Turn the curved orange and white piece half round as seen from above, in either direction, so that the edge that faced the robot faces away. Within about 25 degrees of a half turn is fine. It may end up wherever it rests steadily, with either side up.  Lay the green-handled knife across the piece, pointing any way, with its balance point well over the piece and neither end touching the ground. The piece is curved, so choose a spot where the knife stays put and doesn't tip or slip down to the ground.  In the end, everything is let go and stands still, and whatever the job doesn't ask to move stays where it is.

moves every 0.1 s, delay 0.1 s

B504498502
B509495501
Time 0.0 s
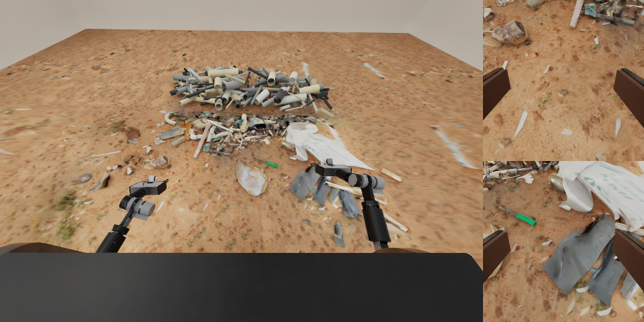C552 R619694397500566575600500500075e624658257 L383708375498566575600500503074e381661235 E500552

B513493501
B516491501
B517490500
B517490500
B517489500
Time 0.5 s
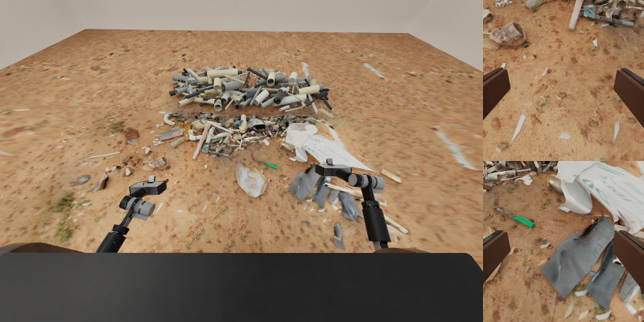C552 R619694397500566575600500500075e624658257 L383708375498566575600500503074e381661235 E500552

B517489500
B517489500
B518489500
B518490500
B518490500
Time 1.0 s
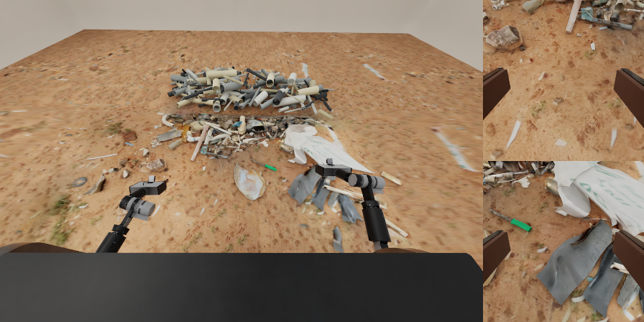C552 R619694397500566575600500500075e624658257 L383708375498566575600500503074e381661235 E500552

B517490500
B517490500
B517489500
B517489500
B518489500
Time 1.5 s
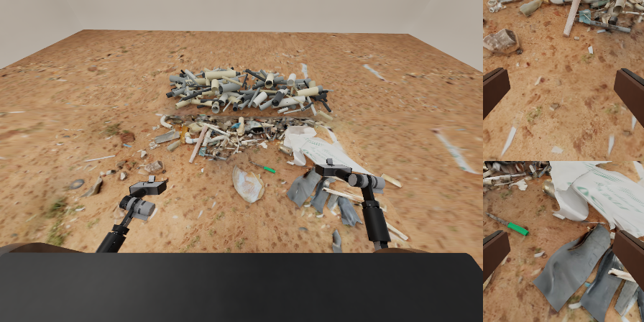C552 R619694397500566575600500500075e624658257 L383708375498566575600500503074e381661235 E500552

B518489500
B518490500
B518490500
B517490500
B517489500
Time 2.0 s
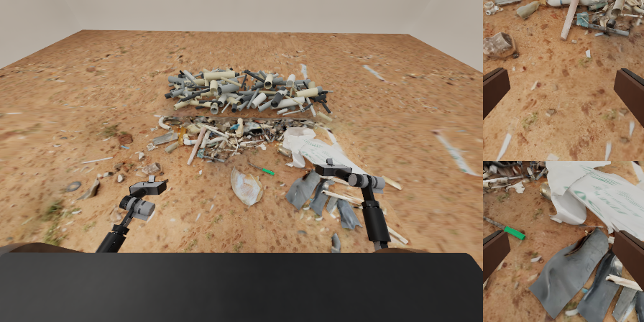C552 R619694397500566575600500500075e624658257 L383708375498566575600500503074e381661235 E500552

B517489500
B517489500
B518489500
B518490500
B518490500
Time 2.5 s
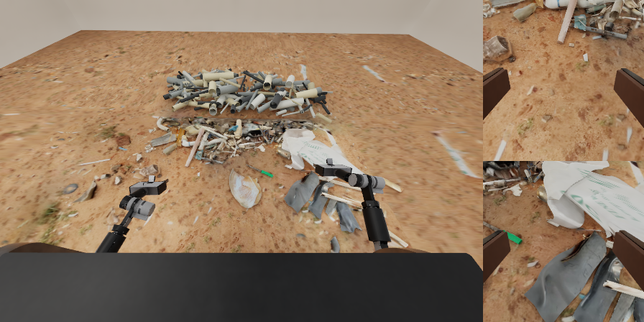C552 R619694397500566575600500500075e624658257 L383708375498566575600500503074e381661235 E500552

B517490500
B517490500
B517489500
B517489500
B518489500
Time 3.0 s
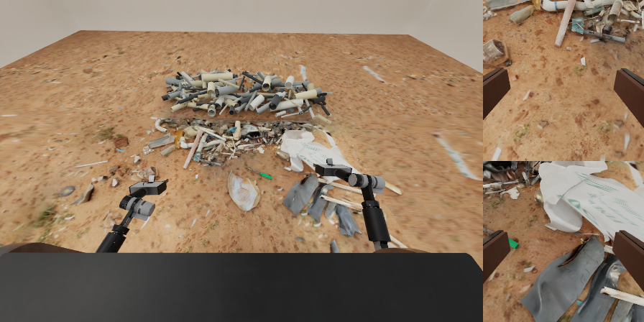C552 R619694397500566575600500500075e624658257 L383708375498566575600500503074e381661235 E500552

B518489500
B518490500
B518490500
B517490500
B517489500
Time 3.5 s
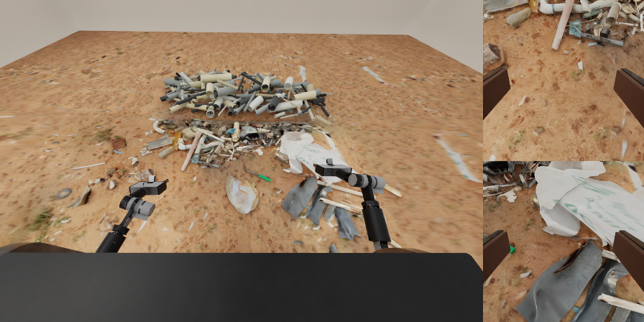C552 R619694397500566575600500500075e624658257 L383708375498566575600500503074e381661235 E500552

B517489500
B517489500
B518489500
B518490500
B518490500
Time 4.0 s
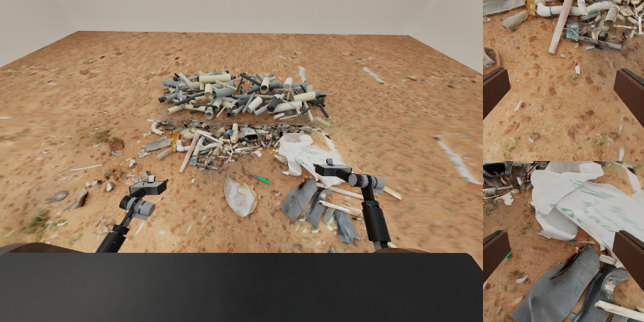C552 R619694397500566575600500500075e624658257 L383708375498566575600500503074e381661235 E500552

B517490500
B517489500
B517489500
B517489500
B518490500
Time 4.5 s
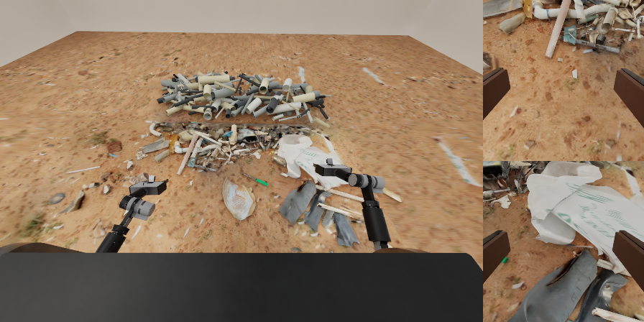C552 R619694397500566575600500500075e624658257 L383708375498566575600500503074e381661235 E500552

B518490500
B518490500
B517489500
B517489500
B517489500
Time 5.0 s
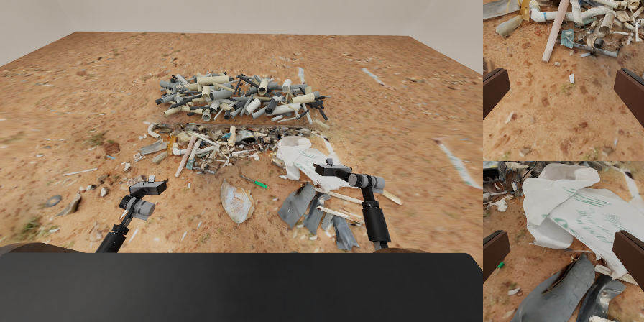C552 R619694397500566575600500500075e624658257 L383708375498566575600500503074e381661235 E500552

B517490500
B518490500
B518490500
B518489500
B518489500
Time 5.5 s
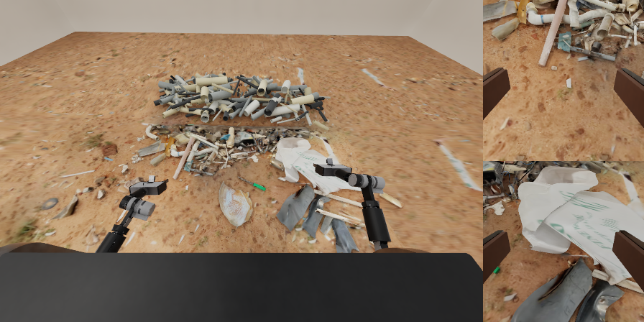C552 R619694397500566575600500500075e624658257 L383708375498566575600500503074e381661235 E500552

B517489500
B517489500
B517490500
B517490500
B518490500
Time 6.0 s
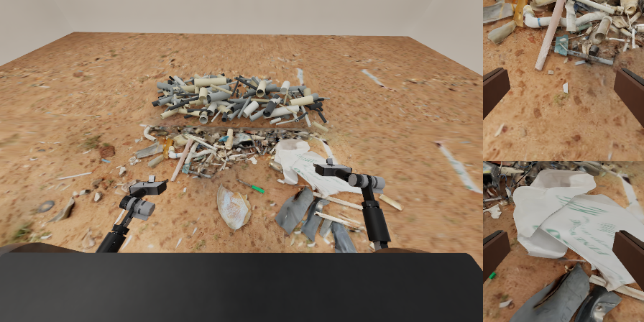C552 R619694397500566575600500500075e624658257 L383708375498566575600500503074e381661235 E500552

B518489500
B518489500
B518489500
B517489500
B517490500
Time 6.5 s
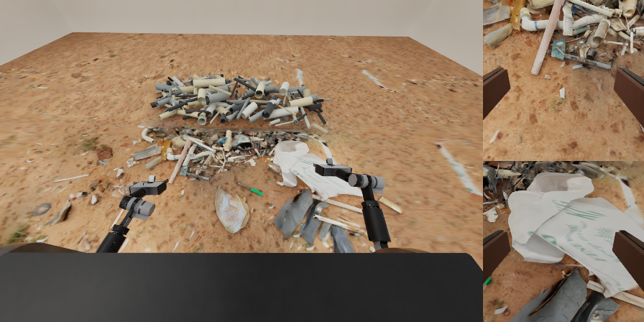C552 R619694397500566575600500500075e624658257 L383708375498566575600500503074e381661235 E500552

B517490500
B517490500
B517490500
B518489500
B518489500
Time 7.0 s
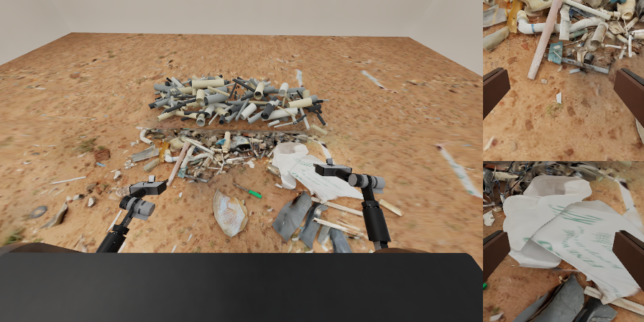C552 R619694397500566575600500500075e624658257 L383708375498566575600500503074e381661235 E500552

B518489500
B518489500
B517490500
B517490500
B517490500
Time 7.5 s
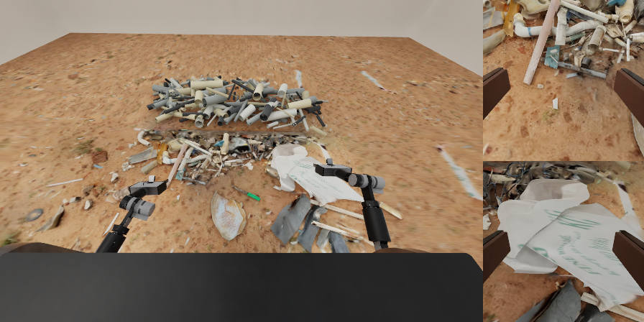C552 R619694397500566575600500500075e624658257 L383708375498566575600500503074e381661235 E500552

B517490500
B517489500
B518489500
B518489500
B518489500
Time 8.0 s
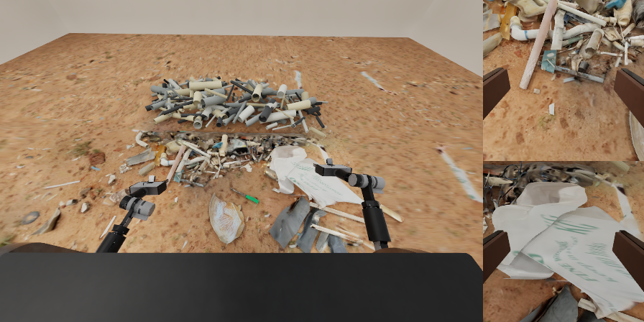C552 R619694397500566575600500500075e624658257 L383708375498566575600500503074e381661235 E500552

B518489500
B517490500
B517490500
B517490500
B517490500
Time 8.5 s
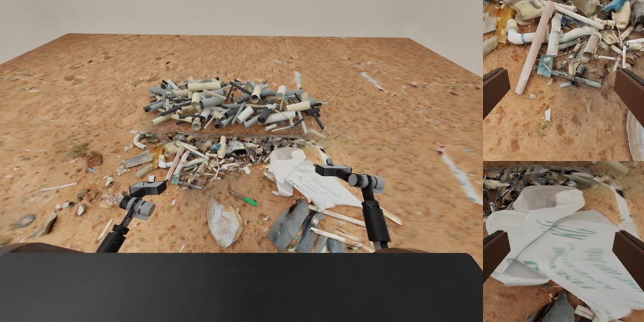C552 R619694397500566575600500500075e624658257 L383708375498566575600500503074e381661235 E500552

B518489500
B518489500
B518489500
B518489500
B517490500
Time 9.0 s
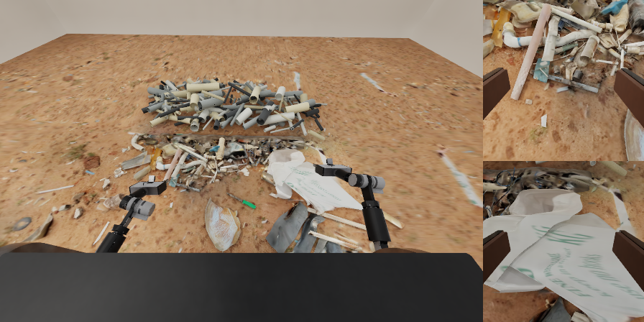C552 R619694397500566575600500500075e624658257 L383708375498566575600500503074e381661235 E500552

B517490500
B517490500
B517489500
B513492500
B509494500
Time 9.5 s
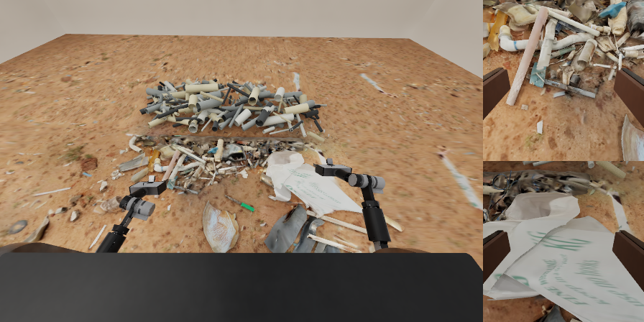C552 R619694397500566575600500500075e624658256 L383708375498566575600500503074e380661234 E500552

B505497500
hold
hold
hold
hold
R497499499500499500474 L503500499499501500470
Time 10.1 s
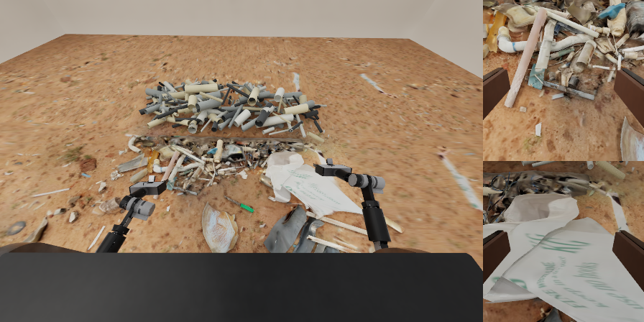C552 R619694397500566575600500500075e624658257 L383708375498566575600500503074e381661235 E500552

R494499498500498500474 L507499499499501500470
R480496492499493500493 L522498497496503500491
R466493487499488500500 L536498494492506500500
R455491484499484500500 L548495494489508501500
R447489481498481499500 L557494493488510501500
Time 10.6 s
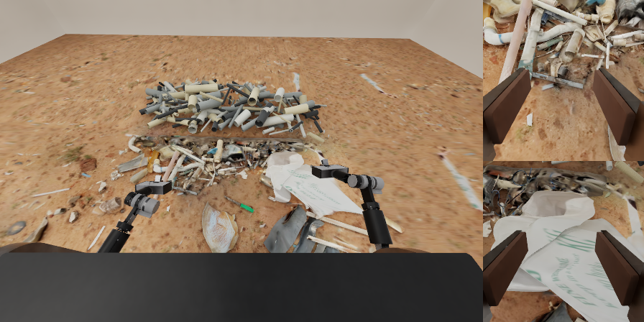C552 R604692391487567573598500518049e626658255 L398708372503576565600501494044e384661241 E500552

R445488480498481499500 L560492493488510501500
R445488480499481500500 L560493492487510502500
R445488480499480499500 L561493493488510502500
R444488480499481499500 L560493493488510502500
R444488480499481499500 L560494493488510503500
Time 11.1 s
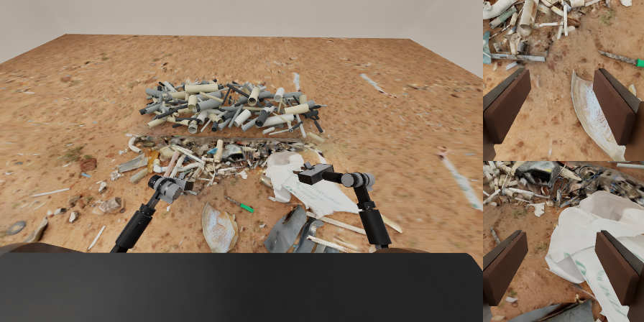C552 R576686380464570562587500550049e627658257 L428705368510589545597500477044e395659256 E500552

R444488480499480499500 L561493493488510504500e523486541
R444487481499480499500 L561493492488510504500e522482544
R444487480499481499500 L559493493489510505500
R446487481499482499500 L560493493489510505500
R449489482499482499500 L560493492488511506500e533468545
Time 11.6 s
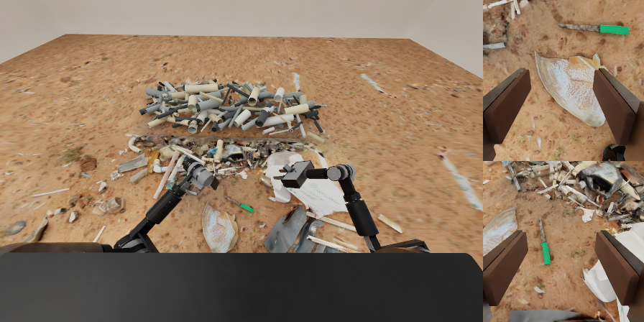C552 R542679367444573541559500581049e621656267 L464703362508598517590500457044e413648280 E500552

R463491487500487499500 L556493492489510506500e529463545
R476494492500492499500 L550493495491509506500
R487497496500496500500 L537494496494506504500
R496499499 L524495498496504503500
L512498499498502502500e498484519
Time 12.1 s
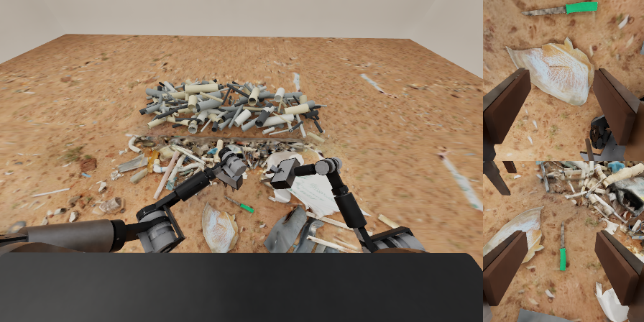C552 R530676363440573532547500588049e616655273 L487700358501600501583500445044e429633295 E500552

L502498501e490494513
hold
hold
hold
hold
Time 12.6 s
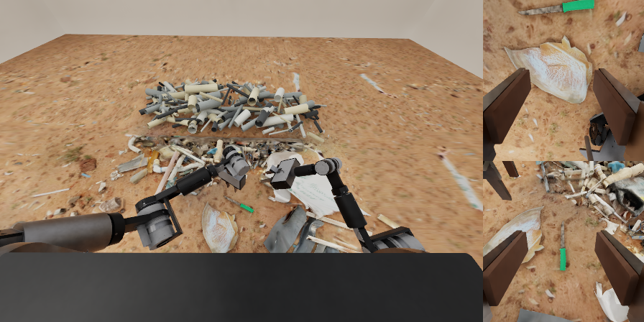C552 R530676363440573532547500588049e616656273 L489700358500600500583501444044e428630301 E500552

R500507500e500507501 L500507500e499507500
R500514500e500514501 L500514500e499514500
R500517500e500517501 L500518500e500518500
R500517500e500517501 L500518500e500518500
R500517500e500517501 L500518500e500518500
R500517500e500517501 L500517500e500517500
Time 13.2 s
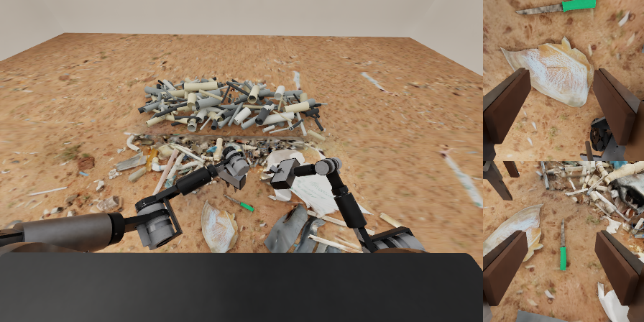C552 R530676363440573532547500588049e616655273 L489700358500600500583500444044e428629301 E500552

R501518501e500517500 L500517500e500517500
R501518501e500517500 L500518500e500518500
R500517500e500517501 L500518500e500518500
R500517500e500517500 L500517500e500518500
R500517500e499517500 L500517500e500518500
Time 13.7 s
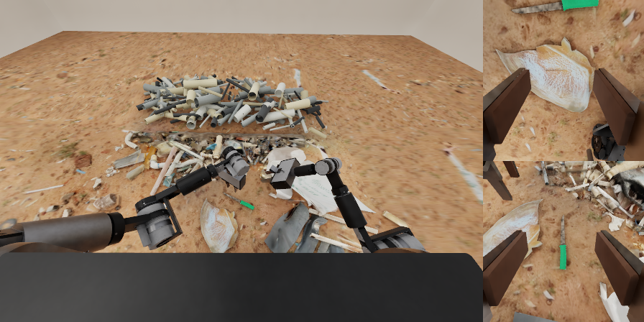C552 R530676363440573532547500588049e616655273 L489700358500600500583501444044e428629301 E500552

R500518500e500517500 L500518500e500518500
R500518500e500517501 L500518500e500518500
R500517500e500517501 L500517500e500518500
R501517500e500517501 L500517500e500518500
R501518500e499517500 L500517500e500517500
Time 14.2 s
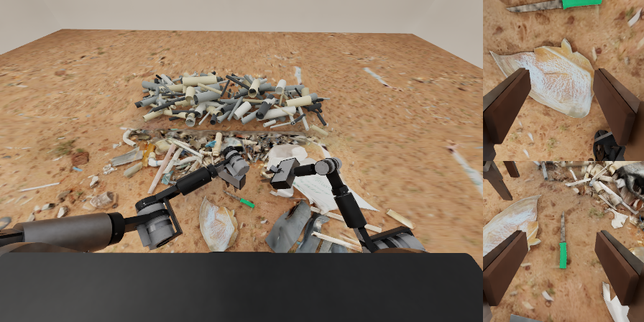C552 R530676363440573532547500588049e616655273 L489700358500600500583501444044e428629301 E500552

R500518501e499517500 L500518500e500517500
R500517500e500517501 L500518500e500518500
R500517500e500517501 L500517500e500518500
R500518500e500517501 L500517500e500518500
R500517500e500517501 L500517500e499518500
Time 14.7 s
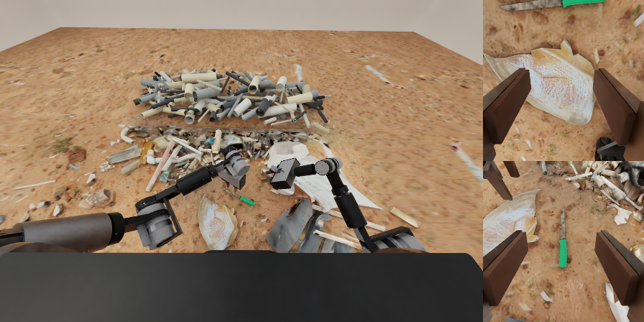C552 R530676363440573532547500588049e616655273 L489700358500600500583501444044e428629301 E500552

R500517501e499517501 L500518500e499517500
R500518501e499517500 L500518500e500517500
R501517500e500517500 L500517500e500518499
R501517500e500517500 L500518500e500518500
R500518500e500517500 L500518500e499518500
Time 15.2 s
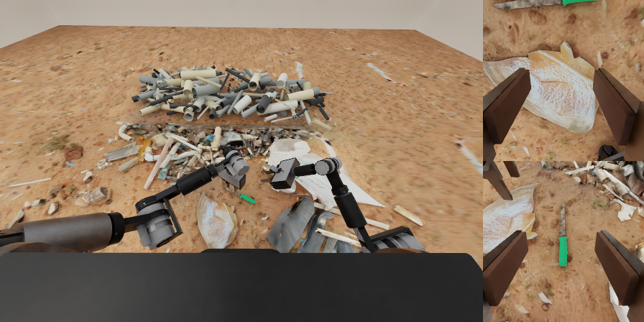C552 R530676363440573532547500588049e616655273 L489700358500600500583500444044e428629301 E500552

R500518500e500517501 L500517500e499518500
R500517500e500517501 L500518500e500518500
R500517500e500517501 L500518500e500518499
R500518500e500517500 L500517500e499518499
R500518500e499517500 L500517500e499518500
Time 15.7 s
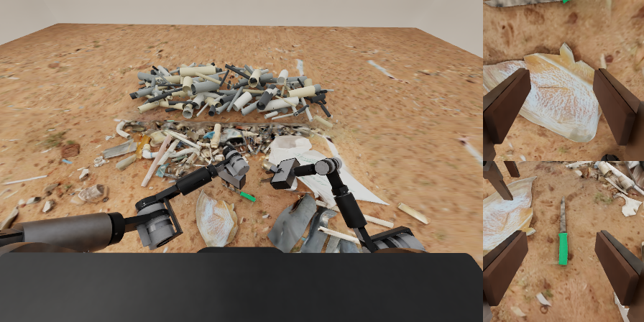C552 R530676363440573532547500588049e616655273 L489700358500600500583501444044e428629301 E500552

R501517500e499517500 L500518500e499518500
R501517501e500517501 L500518500e499518499
R500518501e500516501 L500518500e499518499
R500518500e500517500 L500518500e499518499
R500517500e500517500 L500517500e499518499
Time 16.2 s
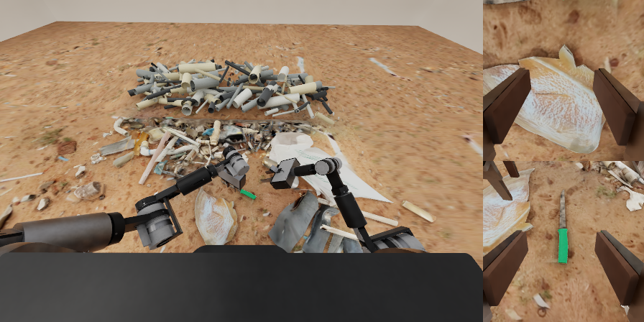C552 R530676363440573532547500588049e616655273 L489700358500600500583501444044e428629301 E500552

R500517500e500517501 L500517500e499518500
R500517500e500517500 L500517500e499518500
R500518500e500517500 L500518500e499518499
R500518500e500517500 L500518500e499518499
R500517500e499517500 L500518500e499518499
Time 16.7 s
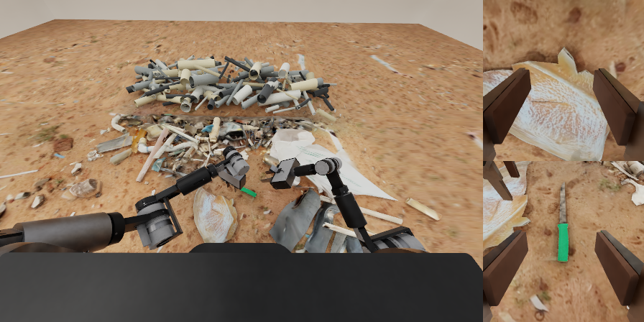C552 R530676363440573532547500588049e616655273 L489700358500600500583501444044e428629301 E500552

R501517500e500517500 L500517500e499518499
R501518500e500517500 L500517500e499518499
R500518500e500517501 L500518500e499518499
R500517501e500516501 L500518500e499518499
R500517501e499516501 L500518500e499518500
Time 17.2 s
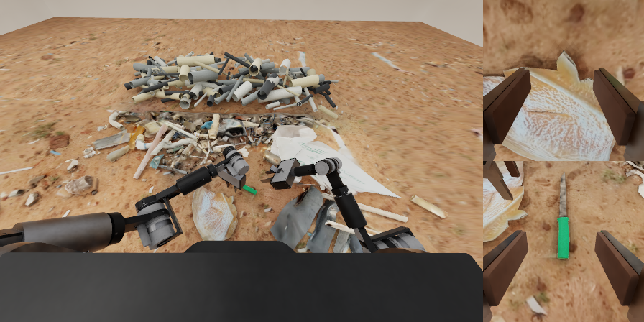C552 R530676363440573532547500588049e616655273 L489700358500600500583501444044e428629301 E500552

R500517500e499517500 L500517500e499518500
R500512500e500511500 L500511500e499512499
R500506500e500505500 L500506500e499506499
R500502500e500502501 L500503500e499504500
R501502500e500503501 L499503500e499504500
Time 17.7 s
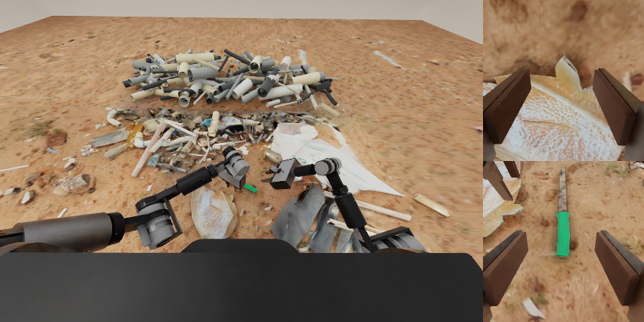C552 R530677363440573532547500588049e616655273 L489700359500600500583501444044e428629301 E500552

R501503500e500504501 L500503500e499505500
R500503500e500505502 L500503500e499506500
R500503501e499504501 L500503500e499505500
R500503501e499503501 L500502500e499504500
R500503500e500504501 L500503500e499505500
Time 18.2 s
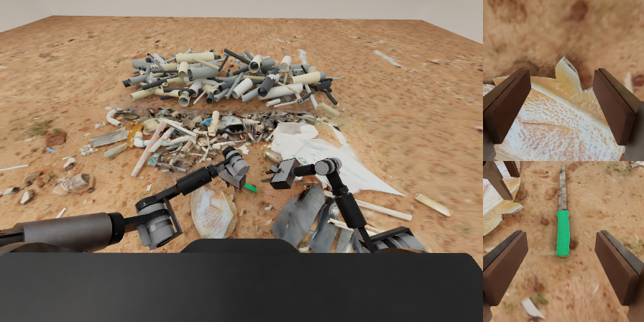C552 R530677363440573532547500588049e616655273 L489700359500600500583501444044e428629301 E500552

R500503500e500505501 L500503500e499506500
R500503500e500503501 L500504500e499505500
R501502500e500503501 L500503500e499504500
R501503500e500503501 L500503500e499504500
R500503500e500504501 L500503500e499506500
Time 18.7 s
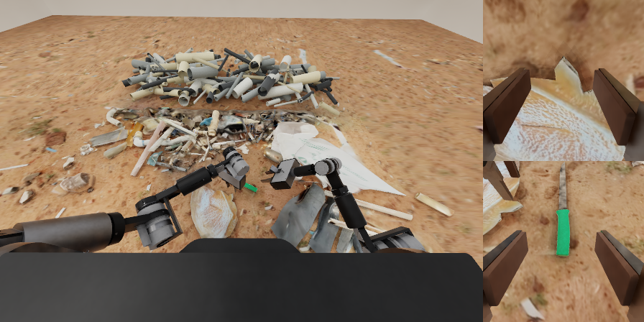C552 R530677363440573532547500588049e616655273 L489701359500600500583501444044e428629301 E500552

R500503500e499505502 L500502500e499506500
R500503501e499504501 L500503500e499505500
R500502501e500502501 L500502500e499504500
Re500502501 Le499503500
Re500502501 Le499503500
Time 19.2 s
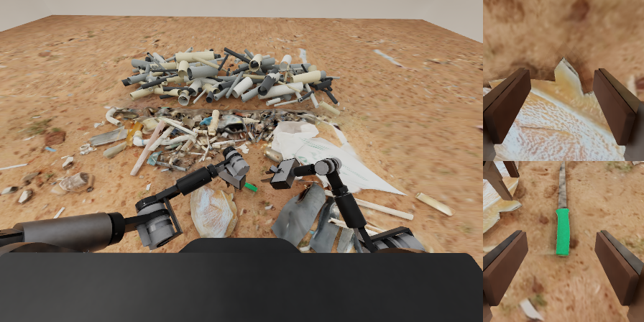C552 R530677363440573532547500588049e616655273 L489700359500600500583501444044e428629301 E500552

Re500502501 Le499503500
Re500502501 Le499503500
Re500502501 Le499503500
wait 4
L500503499
L500506499
L500515498
L500524496500499499500e492502503
L500527496e493501504
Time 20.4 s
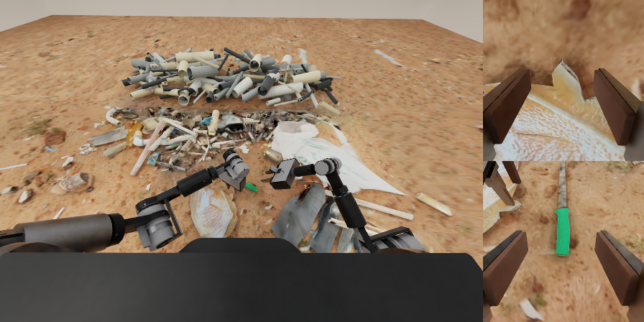C552 R530677363440573532547500588049e616655273 L489705358500600500583500444044e428630300 E500552

L498528498
L499521498
L499514499
L500509500500500500486
L500505500500500500486
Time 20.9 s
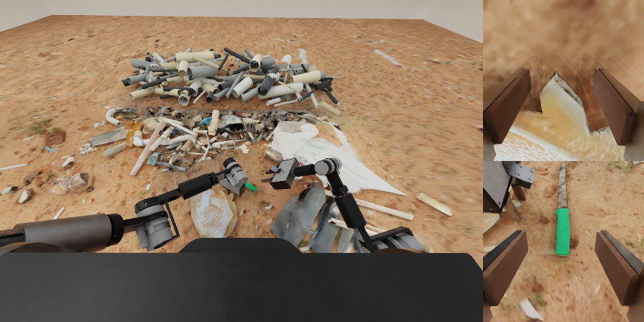C552 R530677363440573532547500588049e616655273 L489717357501600500583500445034e427630300 E500552

L500502499
L499500498
L497500496
L496501495
L497501496500500500470e495502501
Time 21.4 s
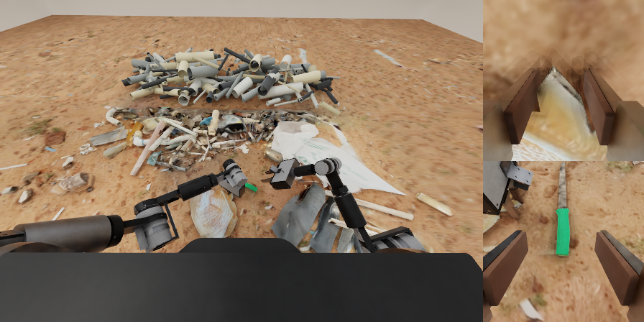C552 R530677363440573532547500588049e616655273 L488717355501600500583500444030e426631299 E500552

L498501497500500500470
L499501500500499500472
L500500500500500500472
L500500500500500500472
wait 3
L500498500
L500495500
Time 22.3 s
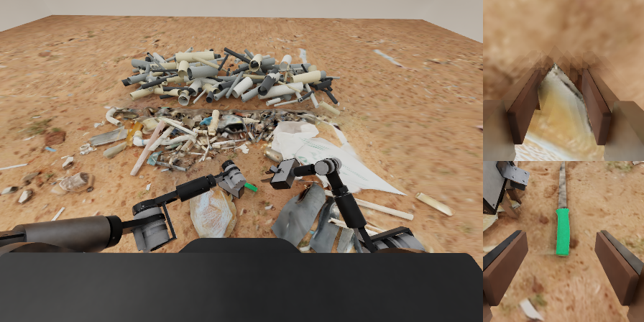C552 R530677363440573532547500588049e616655273 L488717355501600500583500445028e424632299 E500552

L500484500
L500475500
L501474499500503500490
L501473497500506500490
L500482491500515500490
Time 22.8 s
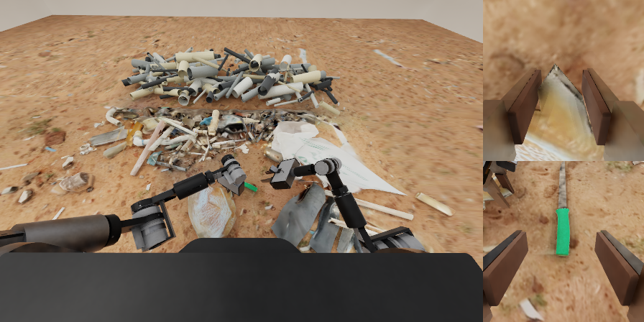C552 R530677363440573532547500588049e616655273 L488706354500600500581500442028e422632300 E500552

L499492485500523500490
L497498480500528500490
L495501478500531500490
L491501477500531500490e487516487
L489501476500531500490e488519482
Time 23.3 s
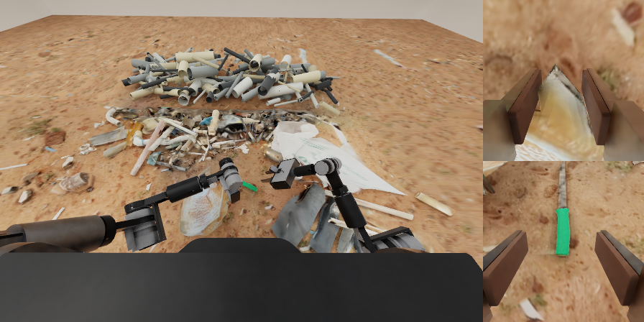C552 R530677363440573532547500588049e616655273 L486702344500600500543500410017e415635300 E500552

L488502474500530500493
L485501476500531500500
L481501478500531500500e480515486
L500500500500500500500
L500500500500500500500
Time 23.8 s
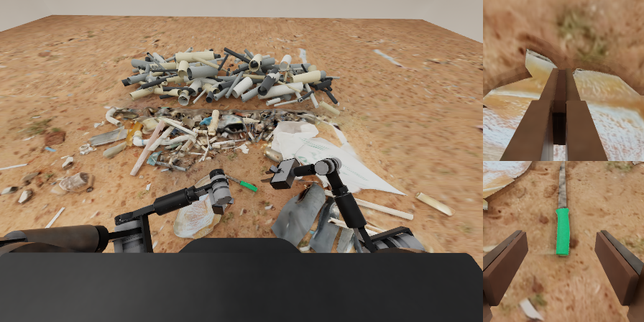C552 R530677363440573532547500588049e616655273 L480702333500600500493500400000e406642294 E500552

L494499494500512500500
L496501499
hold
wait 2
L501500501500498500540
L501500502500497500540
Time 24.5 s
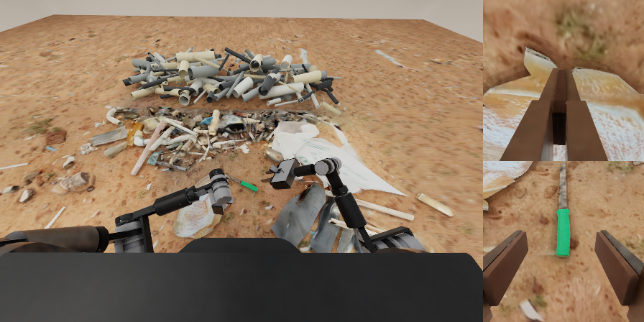C552 R530677363440573532547500588049e616655273 L479702332500600500489500401018e408643292 E500552

L502501506501490500524e515507485
L504501510501483500500e521507482
L507503509499480499500
L506505512500478500500
L505513510500483500500
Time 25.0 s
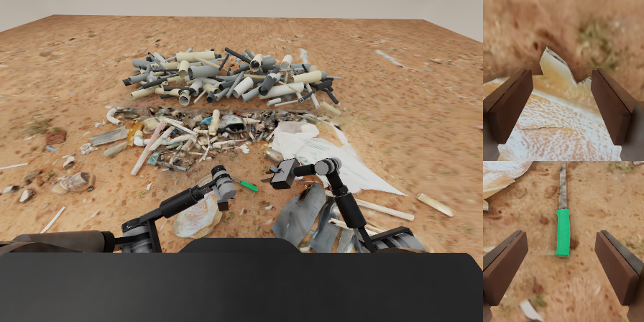C552 R530677363440573532547500588049e616655273 L481703338500600501521501402041e414644288 E500552

L503521506500489500500
L501524503500494500500
L500526500
L499520499
L499513499
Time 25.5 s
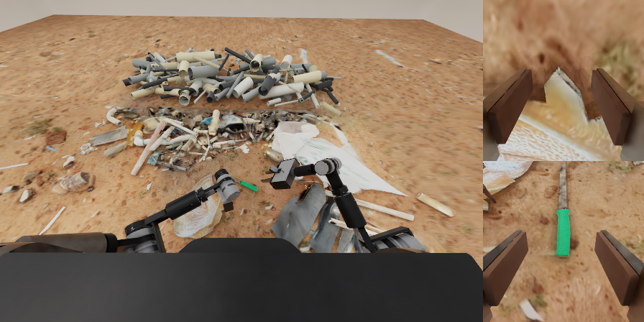C552 R530677363440573532547500588049e616655273 L482714340500600501531500405041e417645286 E500552

L500508500500500501489
L500505500500500501489
L499502500
L498501500
L496501499
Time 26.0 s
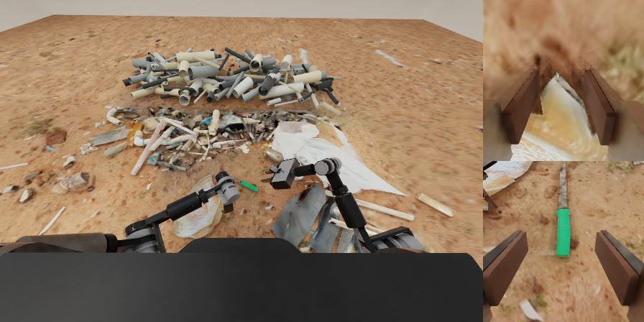C552 R530677363440573532547500588049e616655273 L481717340500600501531501405031e416645286 E500552

L494501498
L495501498500500500469
L497500499500500500469
L499500499500500500473
L500501500500500500473
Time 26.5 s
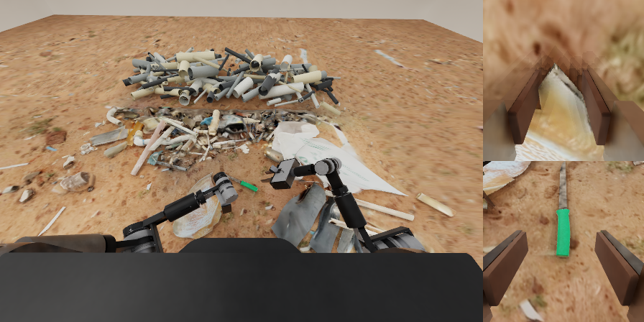C552 R530677363440573532547500588049e616655273 L479717339500600501531501405028e415646285 E500552

L500501500500500500473
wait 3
L500499500
L500498500
L500494500
L500490500
L499488498500503500490
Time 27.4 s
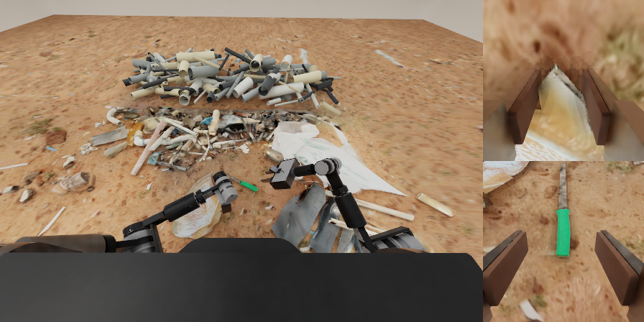C552 R530677363440573532547500588049e616655273 L479715339500600500531501405028e414646285 E500552

L498488496500506500490
L495493490500515499490
L491497484500523499490
L486500480500527500490
L484501479500530501490e480511488
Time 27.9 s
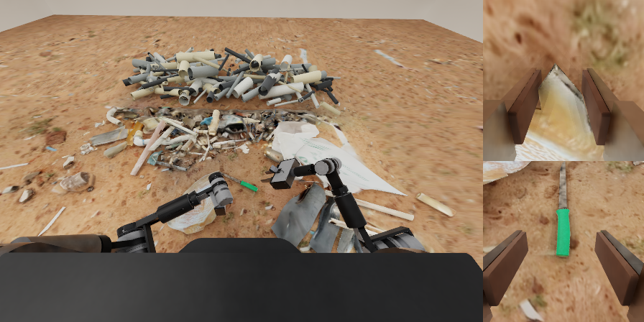C552 R530677363440573532547500588049e616655273 L476710333501600500502500400028e408647285 E500552

L481501480501531501490e481512484
L480501479500531499490
L476502482500531500490
L474501485500531500490e474507489
L473501487500531500490e476508485
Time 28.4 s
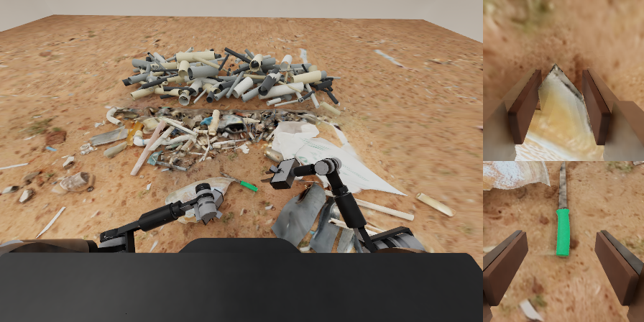C552 R530677363440573532547500588049e616655273 L465710322501600501443501418028e392651282 E500552

L473502487500530500490
L471501492500531500490
L470501495500531500490e470499495
R496503502 L469501497501530501490e474501491
R493506504 L471501497500530500490
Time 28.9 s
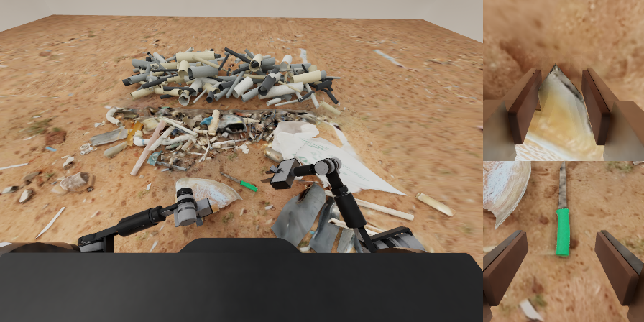C552 R529677363440573532547500588049e615655273 L448711317501600500404501472028e374651279 E500552

R487511507 L471500502500531500490
R482515510 L470500505501531501490e473493500
R479517511 L471501508501531501490e478496495
R478518511500499500500 L475502508500530500490
R477518511 L477503509500526500490
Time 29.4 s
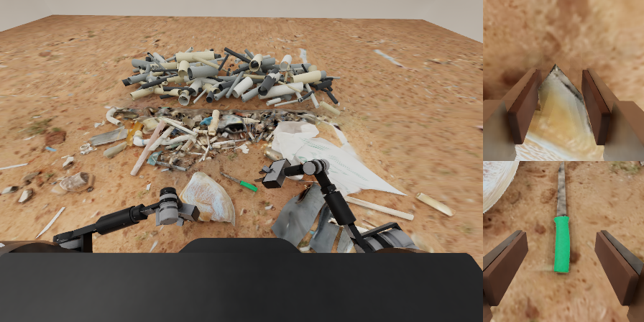C552 R520685369440573532547500588048e608654276 L433711319501600500406501534028e360646279 E500552

R477518512 L480504510500523500490e486495499
R478517512500499500500 L487506507500515500490e499506489
R478517511 L495508503500507500490
R481515509 L498508501500503500490
R485512507 L499508500e511513484
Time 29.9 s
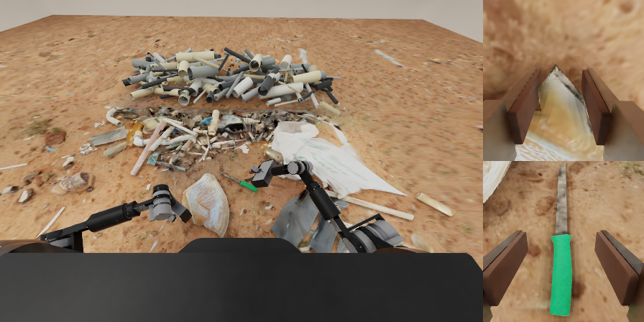C552 R508695375439573532546500589048e600651280 L427714323501600500417501556028e355645278 E500552

R491507505 L500507500e515516480
R495503502 L502507498
R498502501 L501505499
L500502500
Le506505495
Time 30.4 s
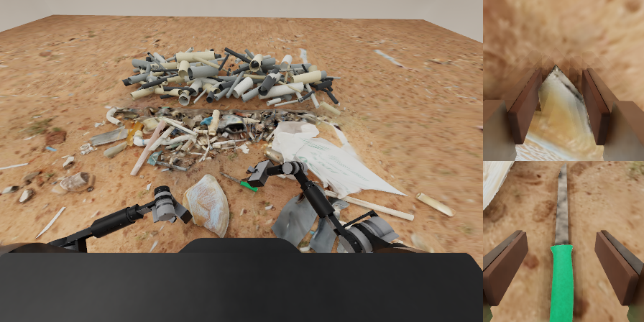C552 R506697376439573531546500589048e597650282 L427716323501600500417501556028e358648274 E500552

Le506505494
hold
hold
hold
R500502499500499500500 L500501500500500500517
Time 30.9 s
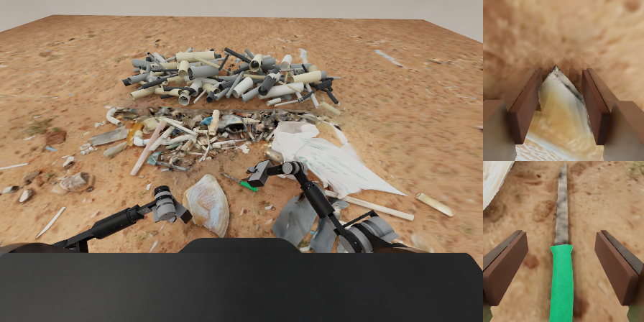C552 R506697376439573531546500589048e597650282 L427716323501600500417501556028e359649272 E500552

R501505499 L500501499500500500517
R502516499 L499501498500500500512
R503525498499499500500 L498500497
R503531498 L498492497
R503534499 L498485497
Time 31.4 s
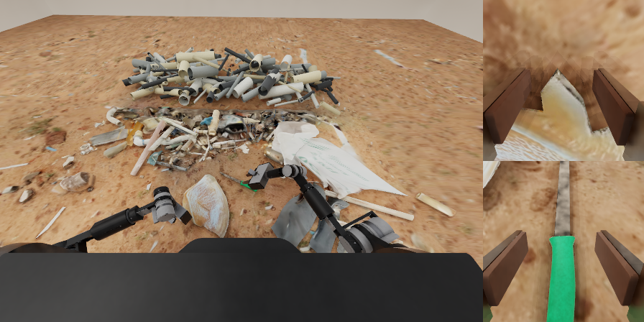C552 R507707376439573530544500590048e597650281 L426715321501600500417501556043e358649272 E500552

R501528498 L498466499e502499505
R500521498 L497449501e503497511
R500513499 L487446502
R500507499 L475446502
R500503500 L459462502
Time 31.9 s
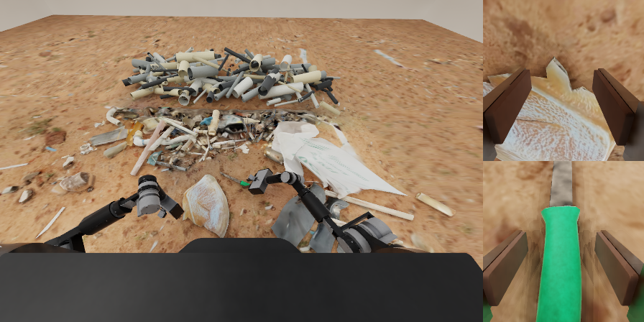C552 R507717376439573530544500590048e595650281 L421693321501600500417501556043e353643276 E500552

R500500500 L446477501
R500498499500499500460 L433485502e414388518
R500497499500499500460 L430492503501500503500
R499497500500500500475 L437497499
R499499500500500500475 L437499500
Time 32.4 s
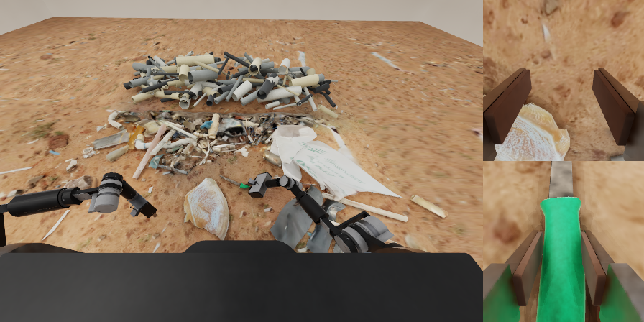C552 R507726375439573529543500590026e593649282 L389693321502600499418502557044e315608282 E500552

R500499500500500500475 L443499500
L449499500
L466500500e486492476
L481500500e494507480
L493501498
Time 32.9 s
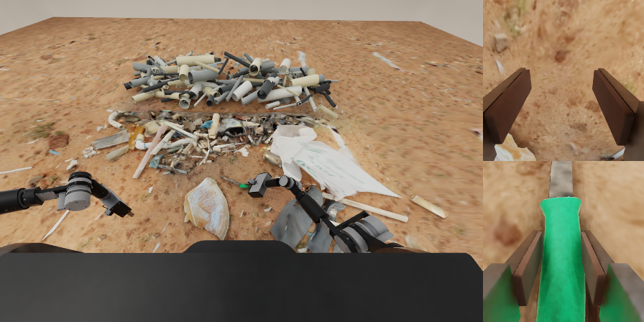C552 R507726375439573529543500590026e593649282 L367692321501600500418501557044e303595272 E500552

hold
hold
hold
R500497500
R500494500
R500480500
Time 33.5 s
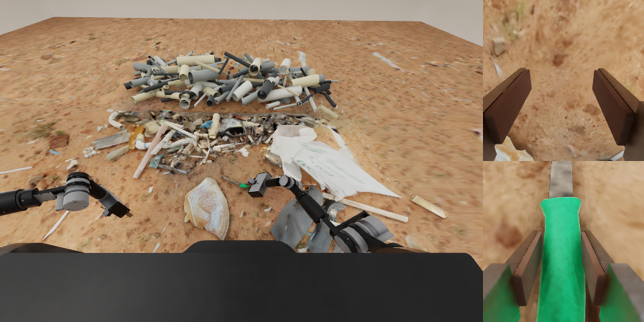C552 R507724376439573530543500590026e594650281 L366693321501600500417501556044e302595270 E500552

R500467500
R498460499
R496456496
R485466486501496500490
R474477477501493501490
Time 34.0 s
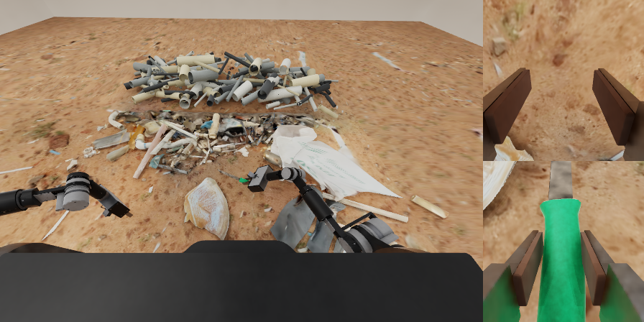C552 R504705372438573528541500591026e595651280 L366693321501600500417501556044e302595270 E500552

R463488468500492501490
R457496461500491501490
R455498459501490502490
R454500458501489502490
R454500458500490501490
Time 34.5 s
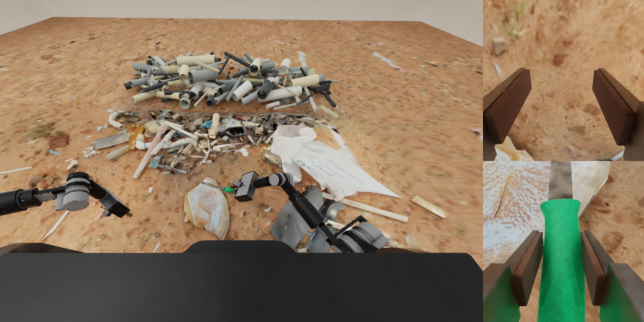C552 R483701354432571518526500597026e588651275 L366693321501600500417501556044e302595270 E500552

R455499458500490501490
R460499463500491502490
R466499469500492501490
R478499480500495500490e494496504
R489499490500498501490e502498506
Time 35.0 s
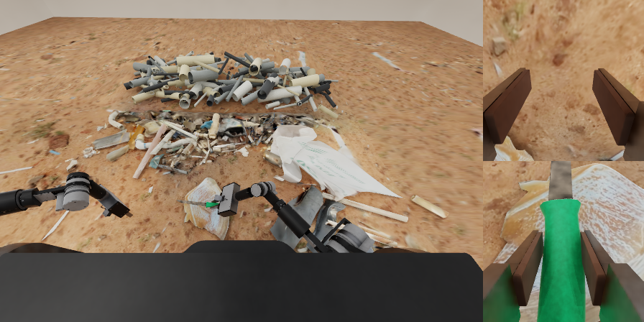C552 R463701334429570507510500600026e578650271 L366693321501600500417501556044e302595270 E500552

R497501496
hold
hold
hold
R500501501
R500503501
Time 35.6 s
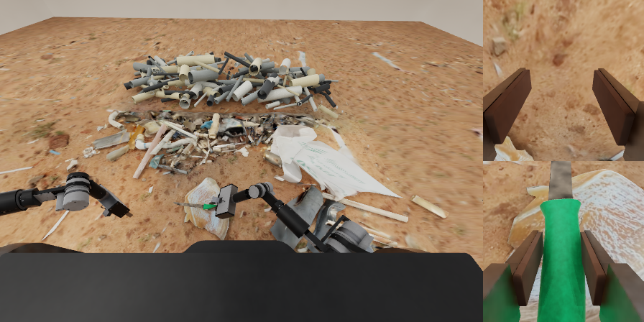C552 R461702332428570506509500600026e579650273 L366693321501600500417501556044e302595270 E500552

R502512501
R503519501501499500490
R503524500e503499505
R502528500e501498506
R502523500
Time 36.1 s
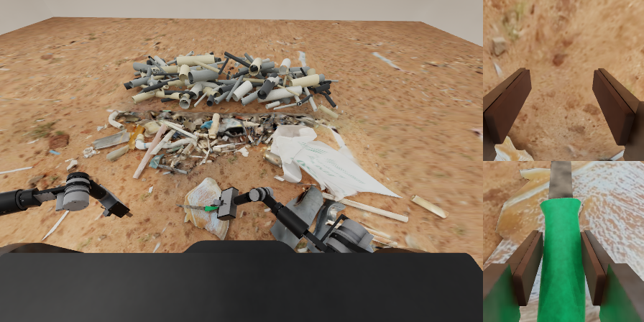C552 R462711333428569506508499600026e579650273 L366693321501600500417501556044e302595270 E500552

R500516499
R500510500
R500505500
R500502500
R500501500
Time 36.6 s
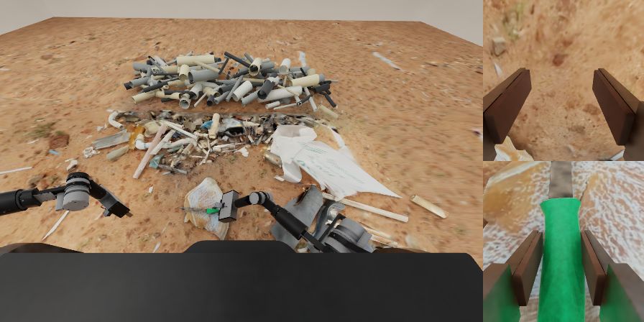C552 R462718333428570506508499600026e578649274 L366693321501600500417501556044e302595270 E500552

R500500500500499500518
R499499500500499500518e502498505
R499499500500500500513
hold
hold
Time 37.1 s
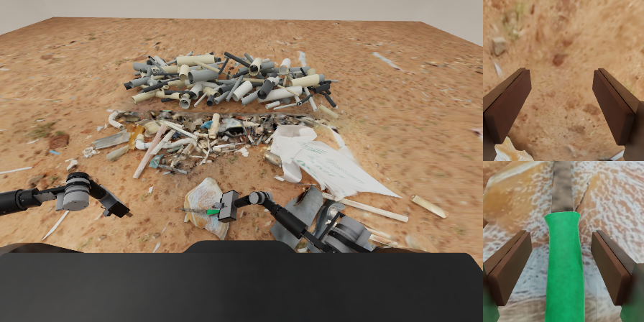C552 R462718333428569505507499600043e579649275 L366693321501600500417501556044e302595270 E500552

hold
hold
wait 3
R500496500
R500492500
R500473500
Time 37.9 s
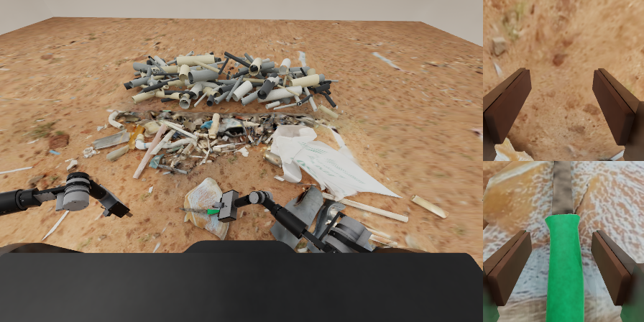C552 R462717333428569505507499600043e579649275 L366693321501600500417501556044e302595270 E500552

R500456500
R507447497
R513441493
R526455483
R538469473e540513489
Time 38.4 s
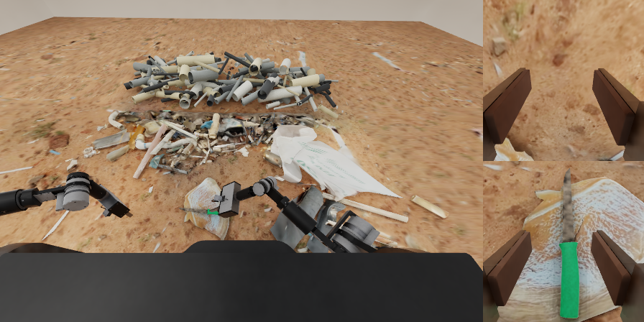C552 R468689328428569505507500600043e589652275 L366693321501600500417501556044e302595270 E500552

R540486472e541513484
R538497474
R524500483
R511501492
R504500497
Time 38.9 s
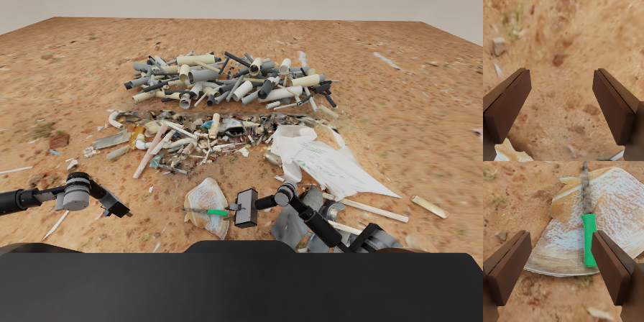C552 R484686317428569505507499600043e604657268 L366693321501600500417501556044e302595270 E500552

hold
hold
hold
hold
hold
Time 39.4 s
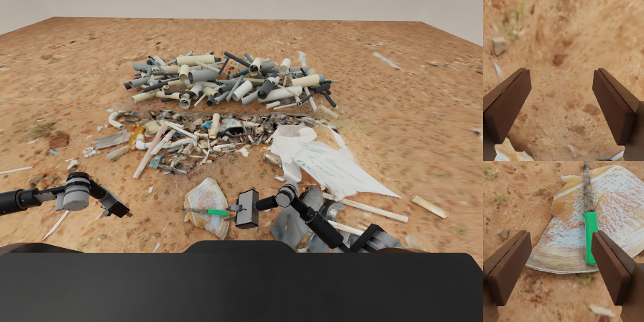C552 R484686317428570505507499600043e605657267 L366693321501600500417501556044e302595270 E500552

hold
hold
hold
hold
hold
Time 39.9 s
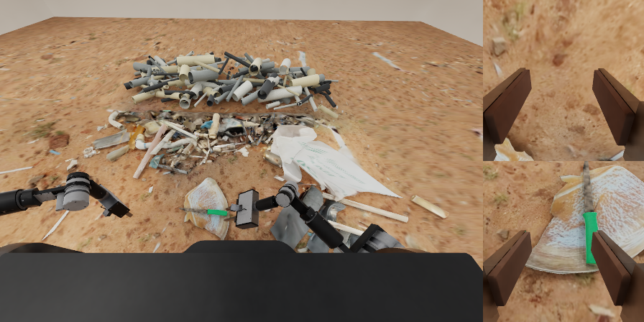C552 R484686317428569505507499600043e605657267 L366693321501600500417501556044e302595270 E500552

hold
hold
hold
hold
hold
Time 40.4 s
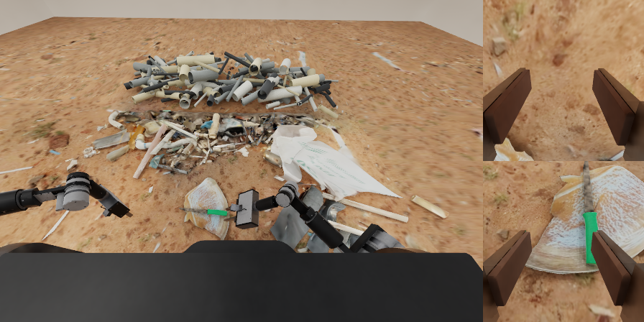C552 R484686317428569505507499600043e605657267 L366693321501600500417501556044e302595270 E500552

done
